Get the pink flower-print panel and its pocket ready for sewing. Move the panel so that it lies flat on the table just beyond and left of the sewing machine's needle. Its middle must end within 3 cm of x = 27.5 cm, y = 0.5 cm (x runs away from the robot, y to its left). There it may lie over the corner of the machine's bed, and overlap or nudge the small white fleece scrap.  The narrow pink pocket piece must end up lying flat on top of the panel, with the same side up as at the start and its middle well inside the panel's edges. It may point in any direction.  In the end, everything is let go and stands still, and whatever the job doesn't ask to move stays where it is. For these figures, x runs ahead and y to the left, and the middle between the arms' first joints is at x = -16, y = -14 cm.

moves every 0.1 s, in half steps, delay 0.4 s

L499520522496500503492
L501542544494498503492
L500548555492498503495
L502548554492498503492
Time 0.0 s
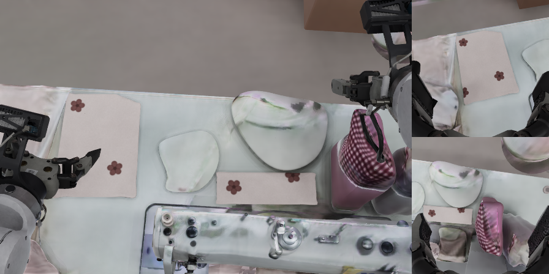C569 R564675340496582557600499508121e608648243 L440698325517554582597503478121e422697204

L501546557492498503492
L502546554492498503495
L500544555492498503491
L503548556492498503492
L502546554492498503495
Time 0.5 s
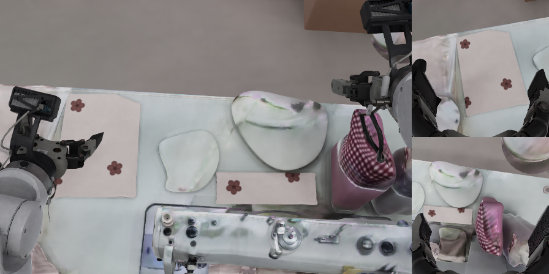C569 R564675340496582557600499508121e608648243 L440711339514561578598505479106e423697215

L502546554492498503492
L501546557494498503492
L502542550494498503495
L503526532
L504520528496498501492
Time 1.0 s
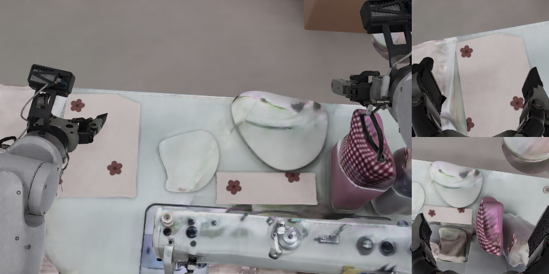C569 R564675340496582557600499508121e608648243 L440723352511566574598507480094e424695227

L502522528496498503492
L502520526496500503495
L503516522
L503514518498500500500
L504512514
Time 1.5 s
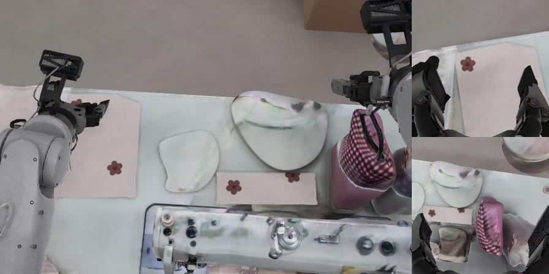C569 R564675340496582557600499508121e608648243 L439730360508569572598508481084e426692236

L504508512
L504508512498500500500
L504508512
L504508512
L503506508
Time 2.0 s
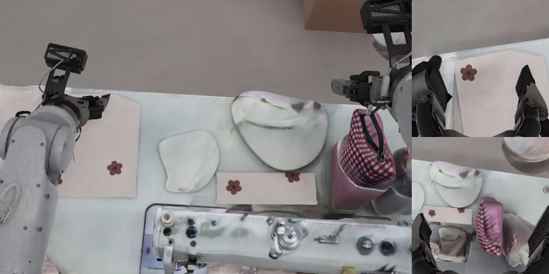C569 R564675340496582557600499508121e608648243 L439733364508570571598508481084e427690241

L503502504
L504498501
L504498501
L504500501
hold
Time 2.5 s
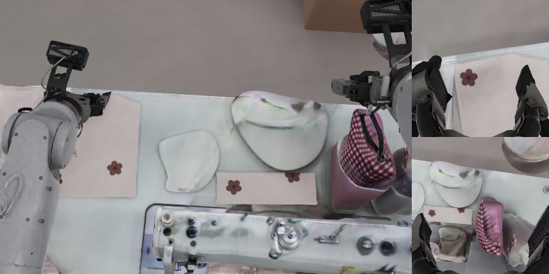C569 R564675340496582557600499508121e608648243 L439735366507571570598508481084e427689243

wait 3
L505514521
L511528543
L514534552
L514532552
L509536531
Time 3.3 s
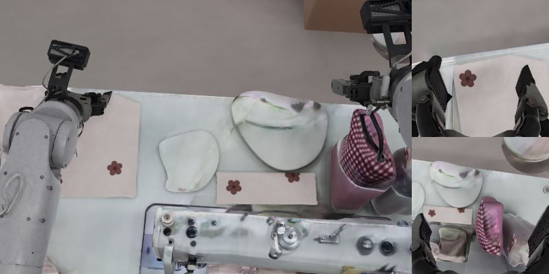C569 R564675340496582557600499508121e608648243 L440737369508571570598508481084e428686247

L502538510
L498536498
L498528498
L497512494498496502500
L496506484498492502500
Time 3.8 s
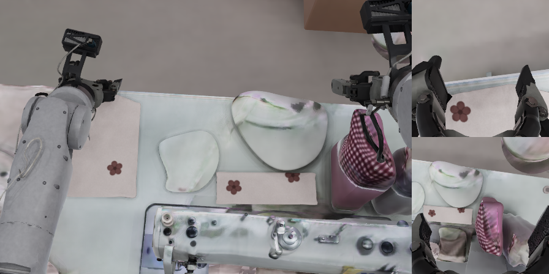C569 R564675340496582557600499508121e608648243 L443746377508571570598508481084e431679256

L495506468498488500500
L494508459498484498500
L493508453500482498500
L494506450500482500500
L499508439498484500500
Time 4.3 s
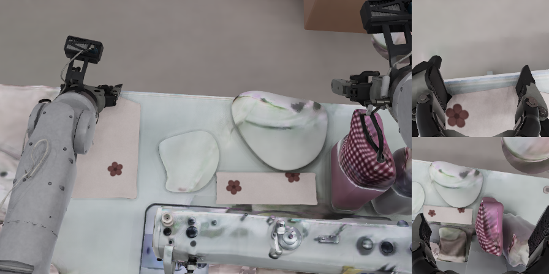C569 R564675340496582557600499508121e608648243 L442748374503571570599509487084e432682252

L502506433498484498500
L501508455498492498500
L511508464500496500500
L514506461
L520508456498496498500
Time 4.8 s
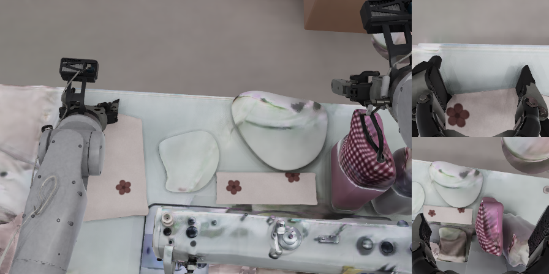C569 R564675340496582557600499508121e608648243 L441748361493571570600509502084e434690240

L510506472
L511506480
L513506480498496500500
L515506479
L513506482
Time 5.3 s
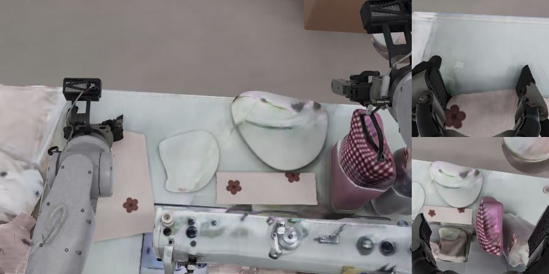C569 R564675340496582557600499508121e608648243 L444748355491571570600508504084e436693233

L510506484498496500500
L510506484
L512506484
L508506485
L504506489
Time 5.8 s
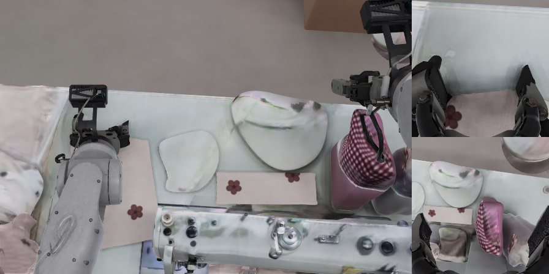C569 R564675340496582557600499508121e608648243 L447748352489571570599509507084e437694230

L501506494
L499506494
L499506494
L499506494
L499506494
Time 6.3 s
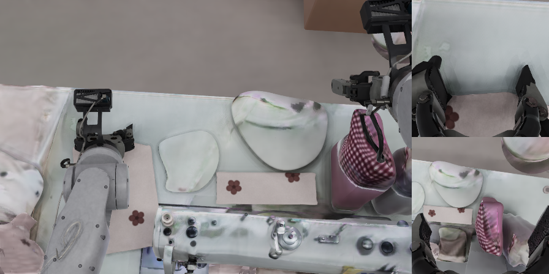C569 R564675340496582557600499508121e608648243 L449748350489571570599509507084e438695228

L499506496
L499504496
L499504496
L499504496
L500504498
L500504498
L500504498
L500504498
L500504498
L500504498
L500504498
L500504498
L490488502
L481472505
L479472479501504496500
L483476454505510493500
L486492450503510495500
L486492448501510496500
L489486441503512493500
L486488452503510495500
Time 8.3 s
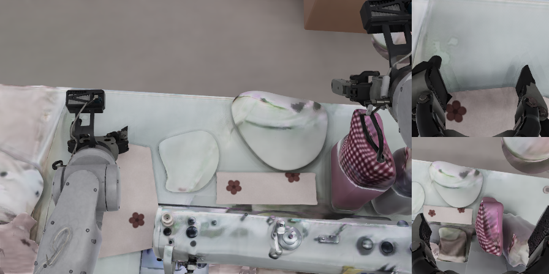C569 R564675340496582557600499508121e608648243 L446745344493572569600505504084e435696223

L486490450503510495500
L489486443503512493500
L486490450501510496500
L492502475504506499500
L496514490
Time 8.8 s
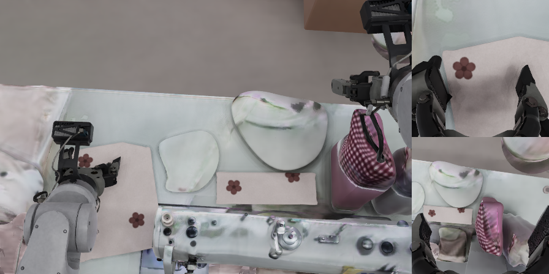C569 R564675340496582557600499508121e608648243 L444745327504573568600499495084e429698207

L504514497
L507504503
L519502503
L531502503
L541502502
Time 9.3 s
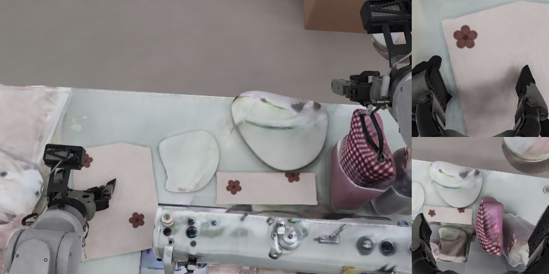C569 R564675340496582557600499508121e608648243 L443747322507572569600498492084e427698200

L543502501
L531502501
L520502501
L505482503
L499462506
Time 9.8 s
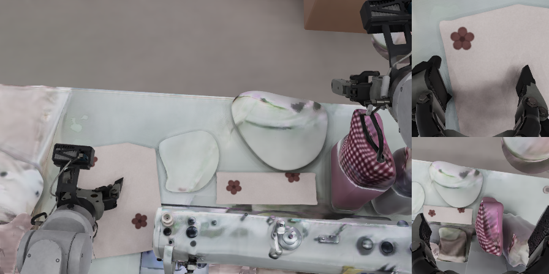C569 R564675340496582557600499508121e608648243 L448747322507571570600499492084e429698200

L511454535492508501500
L524456563487514506500
L530456572489516506500
L531460570489516506500
L533462572487518506500
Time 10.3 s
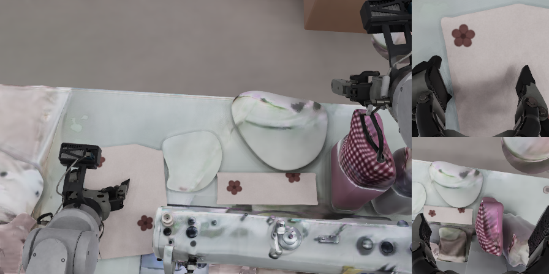C569 R564675340496582557600499508121e608648243 L450745322508576565599497490084e430698205

L533460570489516506500
L533460570487516506500
L533462568485518506500
L531458566489516506500
L519470546497510505500
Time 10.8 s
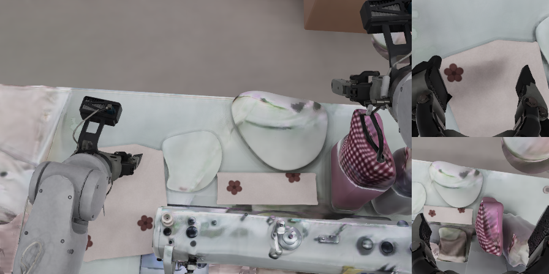C569 R564675340496582557600499508121e608648243 L458739336512586550597500477084e432695228

L516476538496508503500
L515480534494508503500
L516474538496508503500
L515476530496508503500
L510480527498506502500
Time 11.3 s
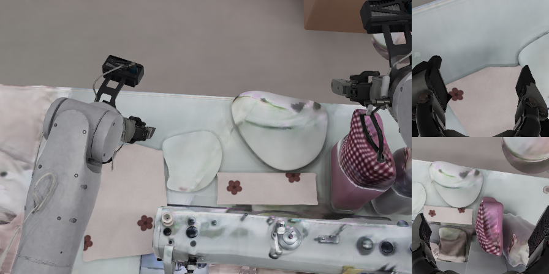C569 R564675340496582557600499508121e608648243 L464734347513592537594500467084e436685248

L510480525500506502500
L510482523500506502500
L510482523500506500500
L510482523500506500500
L507482521
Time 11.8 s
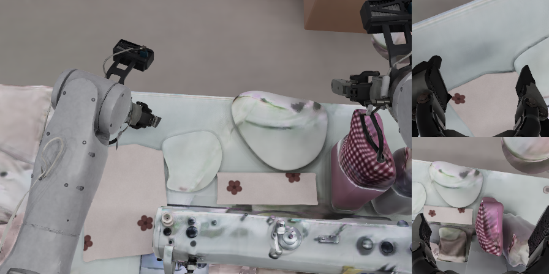C569 R564675340496582557600499508121e608648243 L466732351513594532593500463084e438679256

L507484517
L504488512e493492509
L502488510e491492507
L496488513
L498486512
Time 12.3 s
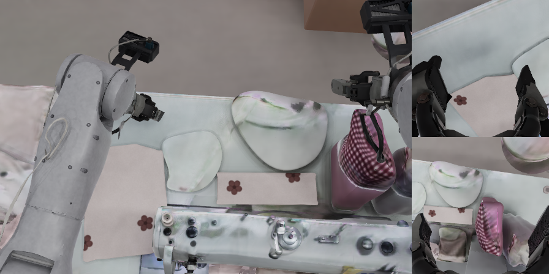C569 R564675340496582557600499508121e608648243 L467731354513595529592500461084e439675260

L501490508
L501496504
hold
hold
hold
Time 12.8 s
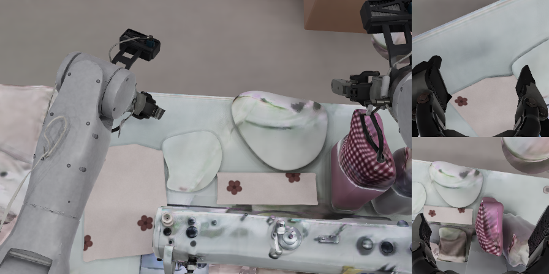C569 R564675340496582557600499508121e608648243 L468730355513594530592500460084e438675260

hold
L505496503500502500500e501496504
L518488509504508501500e501492506
L537476516510518500500e499490508
L558468519514526502500e498488510
L572460519518532501500e494484515
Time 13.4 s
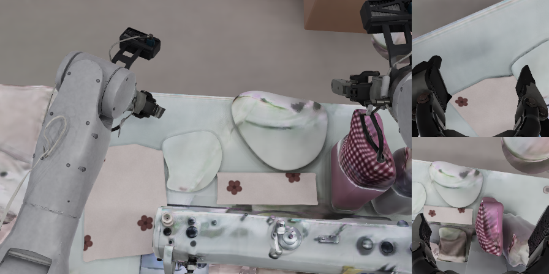C569 R564675340496582557600499508121e608648243 L469729356514594531591500459084e438674261

L587456515520540501500e494482515
L596458505522546501500e493478517
L604462494520550501500e493476519
L604474478519552503500e493472519
L603484462515554504500e491470520
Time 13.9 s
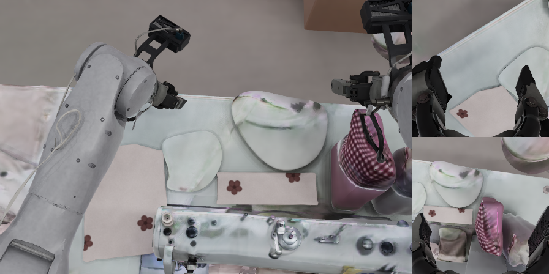C569 R564675340496582557600499508121e608648243 L484721360522590538579506439084e438670264

L593502447511554504500e489470520
L579514437507552503500e489470518
L559528426501550506500e489470518
L543536423497546507500e488470516
L524542421493542505500e488470516
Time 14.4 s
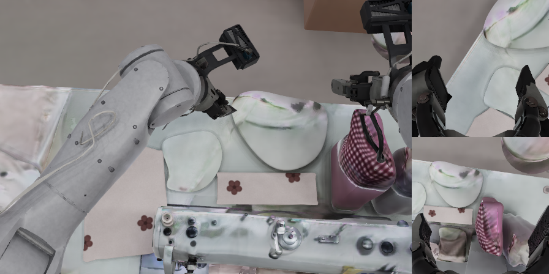C569 R564675340496582557600499508121e608648243 L512715353542583536544517412084e435664268

L506548424491536505500e488472514
L491548431489530508500e488474512
L484544436487526508500e491478509
L480538447489520506500e491480507
L477532459490514504500e491484505
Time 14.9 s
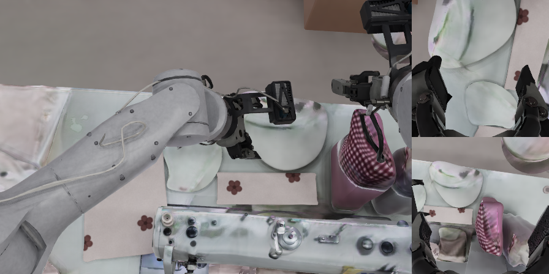C569 R564675340496582557600499508121e608648243 L523724333551585514507513401084e433657272

L479524469492510503500e493488505
L487512482494506503500e498492502
L495504491e502498502
hold
hold
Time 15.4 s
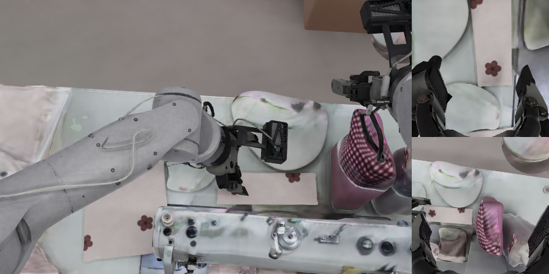C569 R564675340496582557600499508121e608648243 L519733320549587498491503400084e430652274

hold
hold
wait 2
L507518493502504502500
L514534488503508504500
L519544479503510504500
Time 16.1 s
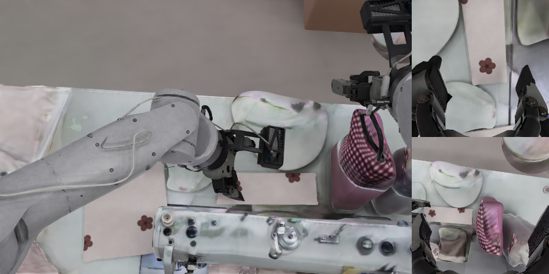C569 R564675340496582557600499508121e608648243 L518733319548588496489502401084e431652274

L519542481503510504500
L512528486500506502500
L505524493
L500526498
L499520496
L501516496
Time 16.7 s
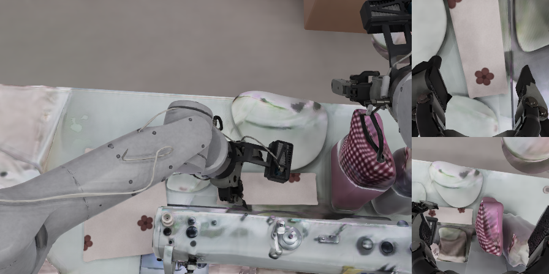C569 R564675340496582557600499508121e608648243 L522741316545589496482504402084e436655273

L502516498e510496500
L501520496e510496500
L500512502
L501510504
L503512504
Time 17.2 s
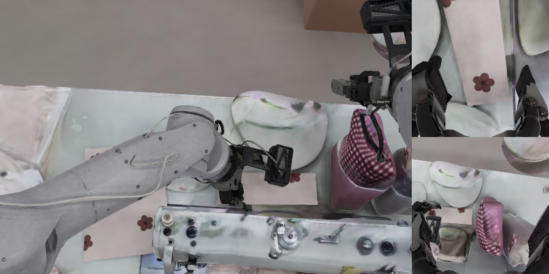C569 R564675340496582557600499508121e608648243 L521746316545589495482503402084e438656272

L502516502
L502512498
L500506498
L500504498
L499504496
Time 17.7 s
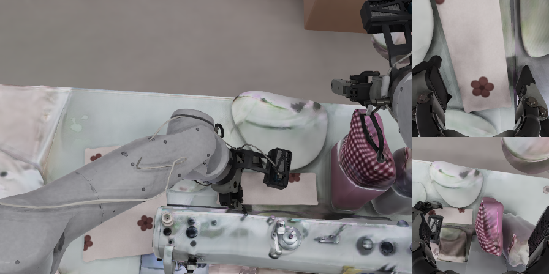C569 R564675340496582557600499508121e608648243 L521749316545589495482504402084e441656272

L501504496
L501504496
L500504498
L500504498
L500504498
L500504498
L499504496
L499504496
L498504498
L498504498
L498500498
L500496498
L500496498500500500466
L498496502502500500467
L497498507502500500478
L495500507500498500486
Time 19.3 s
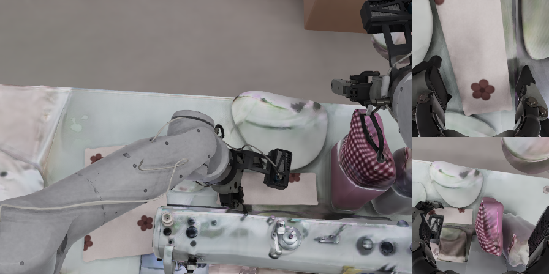C569 R564675340496582557600499508121e608648243 L522749316545589495482504402084e441657272

L497500505500498500487
L496500503500500502487
L496500503
hold
hold
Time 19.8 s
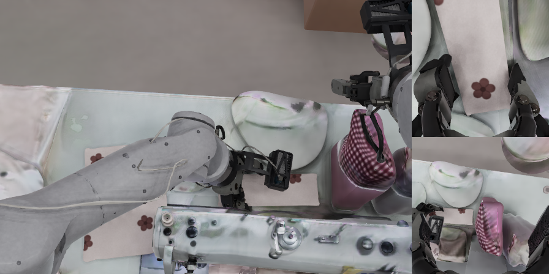C569 R564675340496582557600499508121e608648243 L522749315546589495482504402064e441656272

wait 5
L500484500
L500468500
L494446513501492496490
L490432526501484496490
L483428531499480496490
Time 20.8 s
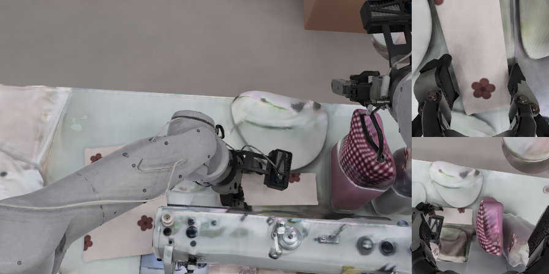C569 R564675340496582557600499508121e608648243 L521749316544590495482503402064e439655273

L486426528499482496494
L484428529502482498500
L487428530501482496500
L500500500500500500500
L500500500500500500500
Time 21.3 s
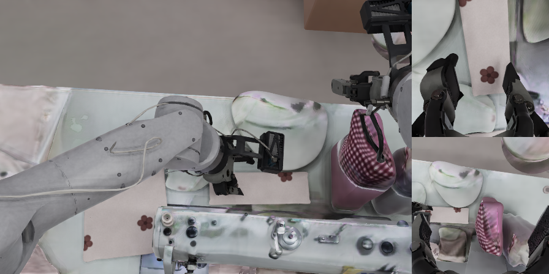C569 R564675340496582557600499508121e608648243 L516735320544590499494502400051e431651275

L503496491
L505482507
L507492503
L506494501
L506492501
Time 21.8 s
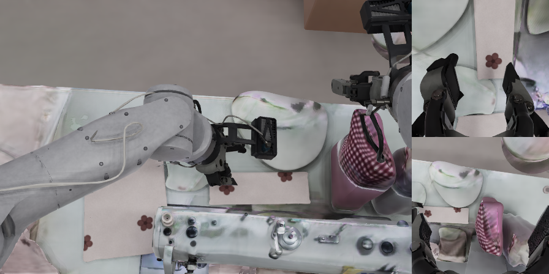C569 R564675340496582557600499508121e608648243 L513729323543590502499502400051e427648276

L507492503
L506494501
L504498501
hold
hold
hold
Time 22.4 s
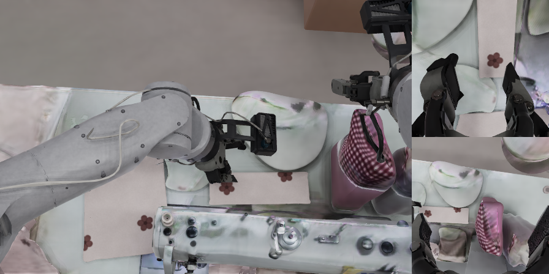C569 R564675340496582557600499508121e608648243 L513729323544590502500503400051e426647276

hold
L509504495e506498501
L529518479497504496500e521492505
L547534466497506494500e539484506
L546544469501506496500e550478506
L537544478506506497500e552474506
L521536493508504501500e545476503
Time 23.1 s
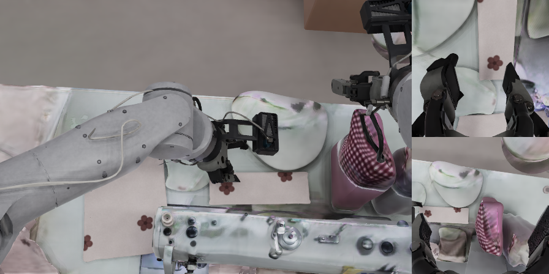C569 R564675340496582557600499508121e608648243 L517729321546589501499502400051e429646276

L508524501506502501500e531484501
L500510502e512492500
L494504503
hold
hold
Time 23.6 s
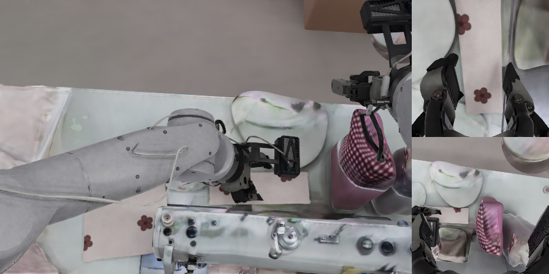C569 R564675340496582557600499508121e608648243 L526738316550586502496504400051e438642277

hold
L500514500500500502524
L502526500500500502524
L502534498500502500515
L499534494
L497530494
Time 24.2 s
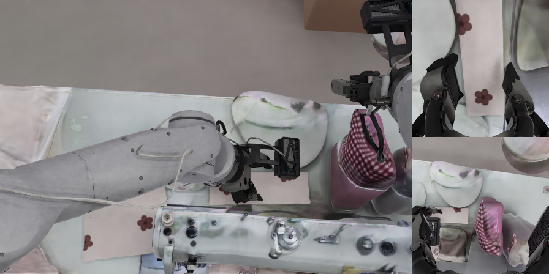C569 R564675340496582557600499508121e608648243 L526739317550587503496505400066e440642277

L499524492
L499520494
L499514494
L499514494
L499516494
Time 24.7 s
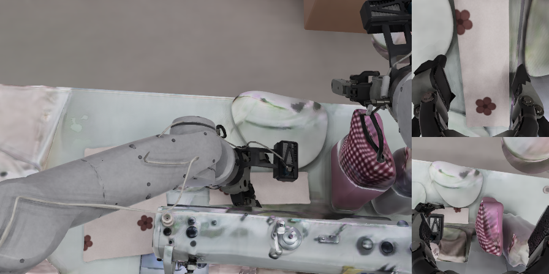C569 R564675340496582557600499508121e608648243 L526745317550587503496506400074e443646276

L499520492
L499516492
L499508492
L499506492
L499506492
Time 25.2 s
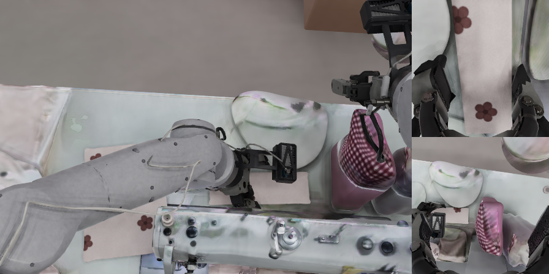C569 R564675340496582557600499508121e608648243 L526748318550587503496506400074e444648275

L499506492
L499506492
L499506492
L499504494
L499504494
L499506494
L499506494
L499504494
L499504494
L499504494
L499504494498496502500
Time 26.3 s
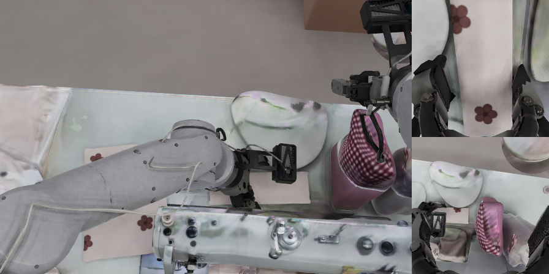C569 R564675340496582557600499508121e608648243 L526749318550587503496506400075e444649275

L499502496498490502500
L499502496500494500475
L499502496500498500475
L496502501500500500483
L496502501500500502483
L496502501500500502484
L496502503
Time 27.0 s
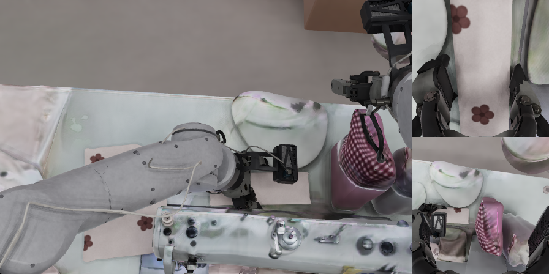C569 R564675340496582557600499508121e608648243 L527749317550587504499505400067e443648275

L496502503
L496502501
L496502501
L496502503
L496502503
L496502501
L496502501
L496502503
L496502503
L496502501
L496502501
L496502503
L496496503
L496488501
L496474503
L499460508
L504468510
L504482510
L503492508
L503492508
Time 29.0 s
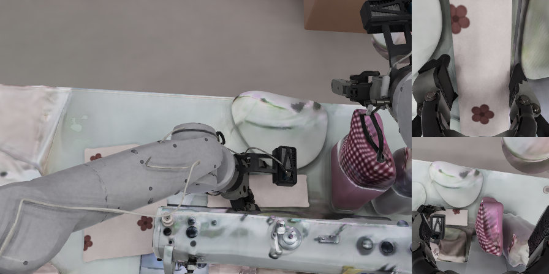C569 R564675340496582557600499508121e608648243 L525745316548588503499504400067e442646276

L503492508
L503492508
L503494506
L501496504
hold
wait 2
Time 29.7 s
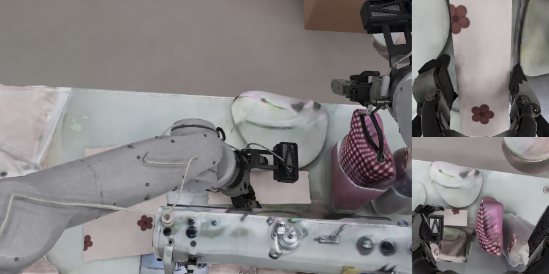C569 R564675340496582557600499508121e608648243 L526744316549587503499505400067e441645276

hold
L495478505
L488456512
L476450530502502500490
L469456537500506498490
L464462540500508498490
L463462546500506500490
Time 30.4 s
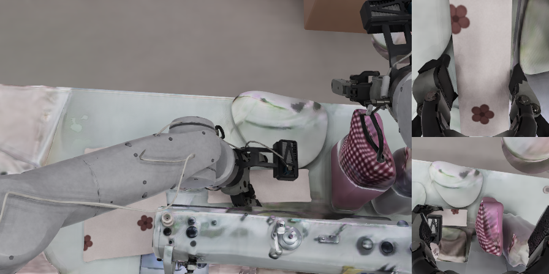C569 R564675340496582557600499508121e608648243 L524738319549587504499505400067e439642277

L478476530
L492492513
L499502496
L499502494
L499502494
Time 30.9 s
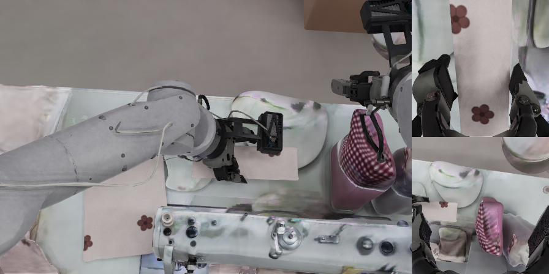C569 R564675340496582557600499508121e608648243 L517730327550587502495505400067e436637278

L499502496
L499502496
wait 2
L502502498e498502500
L507502493e498508498
L514500488498502498490e496514499
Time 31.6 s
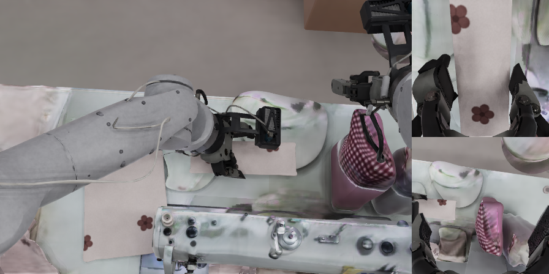C569 R564675340496582557600499508121e608648243 L517730327550587501495505400067e436638278

L522498482e495520497
L526496482497500496490e493526495
L530492483e491532493
L528486487499498496490e491538491
L525482494501496494490e488540490
L519478505501492494490e486544488
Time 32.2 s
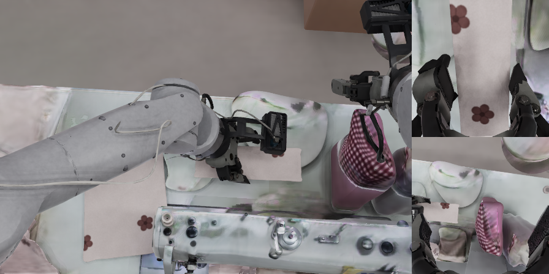C569 R564675340496582557600499508121e608648243 L522730323551586499493503400067e435642277

L509476517501488496490e487546484
L496474527501484496490e485548482
L480476538501480496490e482548478
L461478549502474498490e480548477
L442482556500470500490e480548475
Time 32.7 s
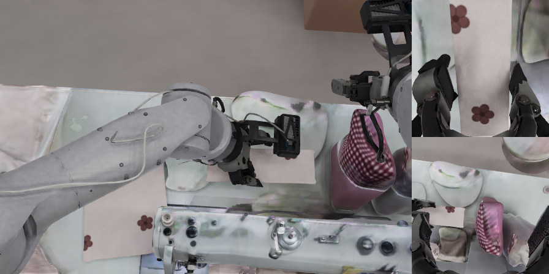C569 R564675340496582557600499508121e608648243 L526726323552585502496505400067e432651274

L424488556500468502490e482548473
L406498557499466504490e481546471
L393506553497466507490e481542471
L382512547495464507490e482538473
L376516536493464509490e481536471
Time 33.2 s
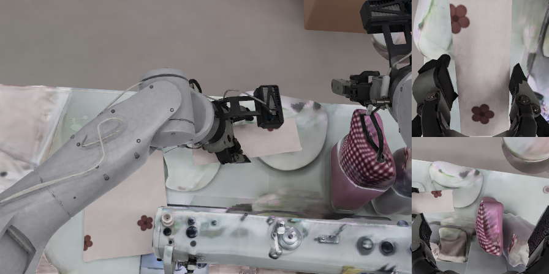C569 R564675340496582557600499508121e608648243 L511721337548586516520507402067e428664268

L374522526491466509490e484532472
L383522518491468507490e486526474
L394522510493472507490e486522478
L412518504493478507490e489518479
L433514498495482505490e492514485
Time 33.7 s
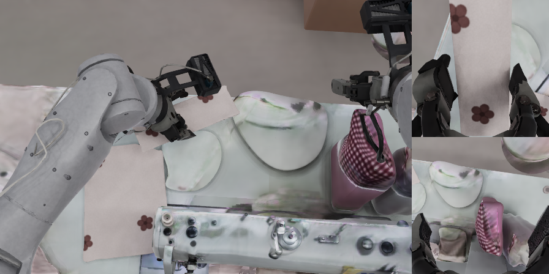C569 R564675340496582557600499508121e608648243 L481725346534591524546506412067e424672262

L462508500496488503490e495508491
L484506499498494502490e497504496
L494502501
hold
hold
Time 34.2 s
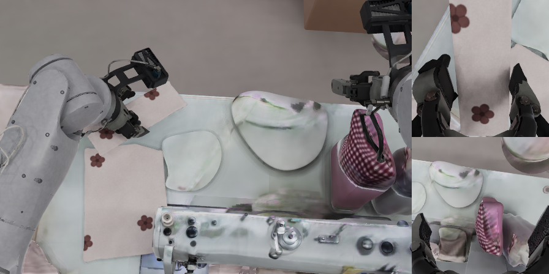C569 R564675340496582557600499508121e608648243 L464729347526593524558505419067e421676258

hold
L493508481504484497490
L490514459507470495490
L489524445507466495490
L491524445507466495490
L491522445507468493490e467534432
L491520445507466493490e465526433
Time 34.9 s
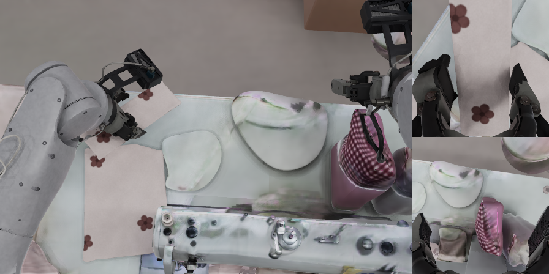C569 R564675340496582557600499508121e608648243 L462730342523592532570507429067e419681250

L489522445507468495490
L493522444507468495490
L492524447507466495490
L495522452507466493490
L499514470503482495490
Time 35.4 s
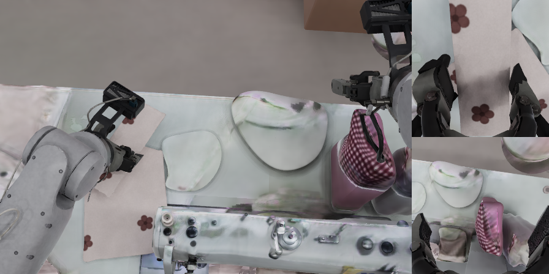C569 R564675340496582557600499508121e608648243 L460735329516588544589507455067e414690233

L501518482
L498522488502498500490
L496528484e488500486
L498526486e486498490
L496520490
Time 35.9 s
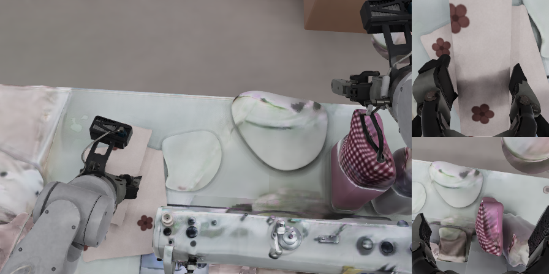C569 R564675340496582557600499508121e608648243 L459739322510586550596505472067e414694222

L498516490500498500490
L499516494
L500516498
L500516500
L502512498
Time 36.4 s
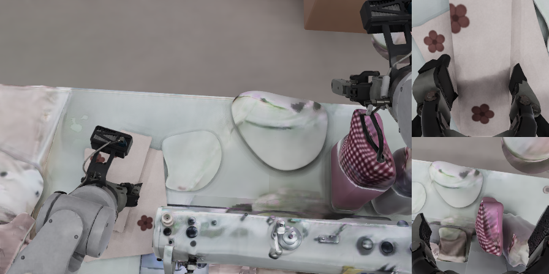C569 R564675340496582557600499508121e608648243 L458745319510585551596505473067e412694219

L502508498
hold
hold
hold
hold
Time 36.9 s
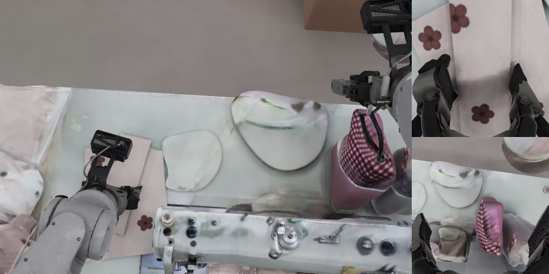C569 R564675340496582557600499508121e608648243 L458747319509586551596505473067e412695218

hold
hold
L500500500500500500520
L500500500500500500520
L500500500500500500516
hold
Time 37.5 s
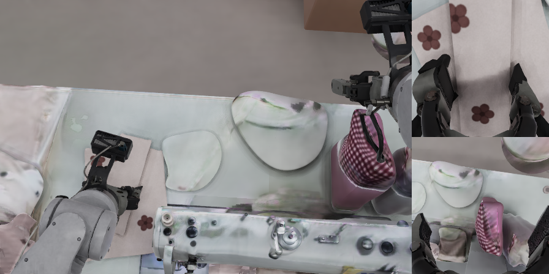C569 R564675340496582557600499508121e608648243 L458747319509586551596505473067e412695218

hold
hold
hold
L500478500
L500456500
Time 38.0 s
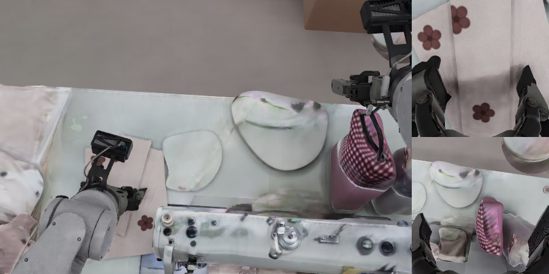C569 R564675340496582557600499508121e608648243 L458747319509586551596505473086e413695219

L500436528505492495500
L499430557511486492500
L503426568513484490500
L503428568511484490500
L499456543507490495500
L499482516
hold
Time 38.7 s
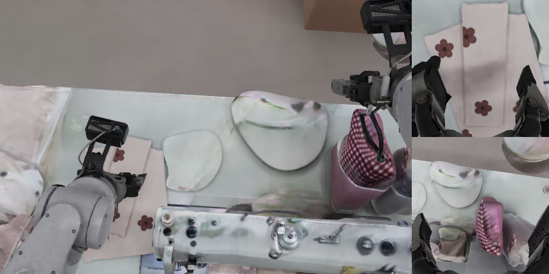C569 R564675340496582557600499508121e608648243 L459734326510583555598502480086e414694222

hold
hold
hold
hold
hold
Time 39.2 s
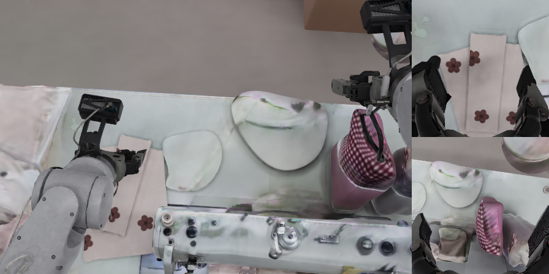C569 R564675340496582557600499508121e608648243 L459729331509581558599500484086e416694227

hold
hold
hold
hold
hold
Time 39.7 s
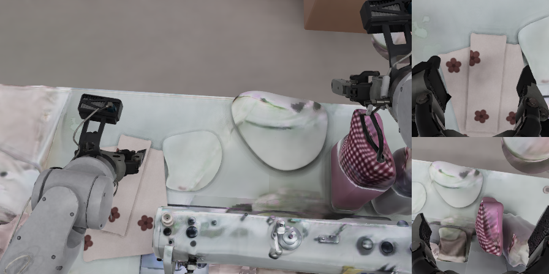C569 R564675340496582557600499508121e608648243 L459729331509581558599500484086e416694227

hold
hold
hold
hold
hold
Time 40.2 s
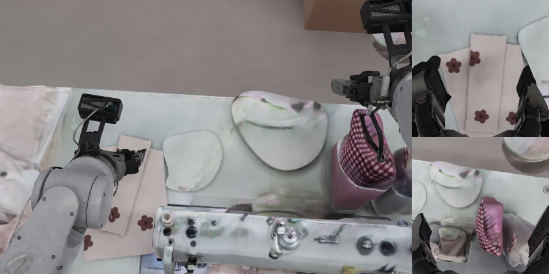C569 R564675340496582557600499508121e608648243 L459728331509581558599500484086e416694227

done
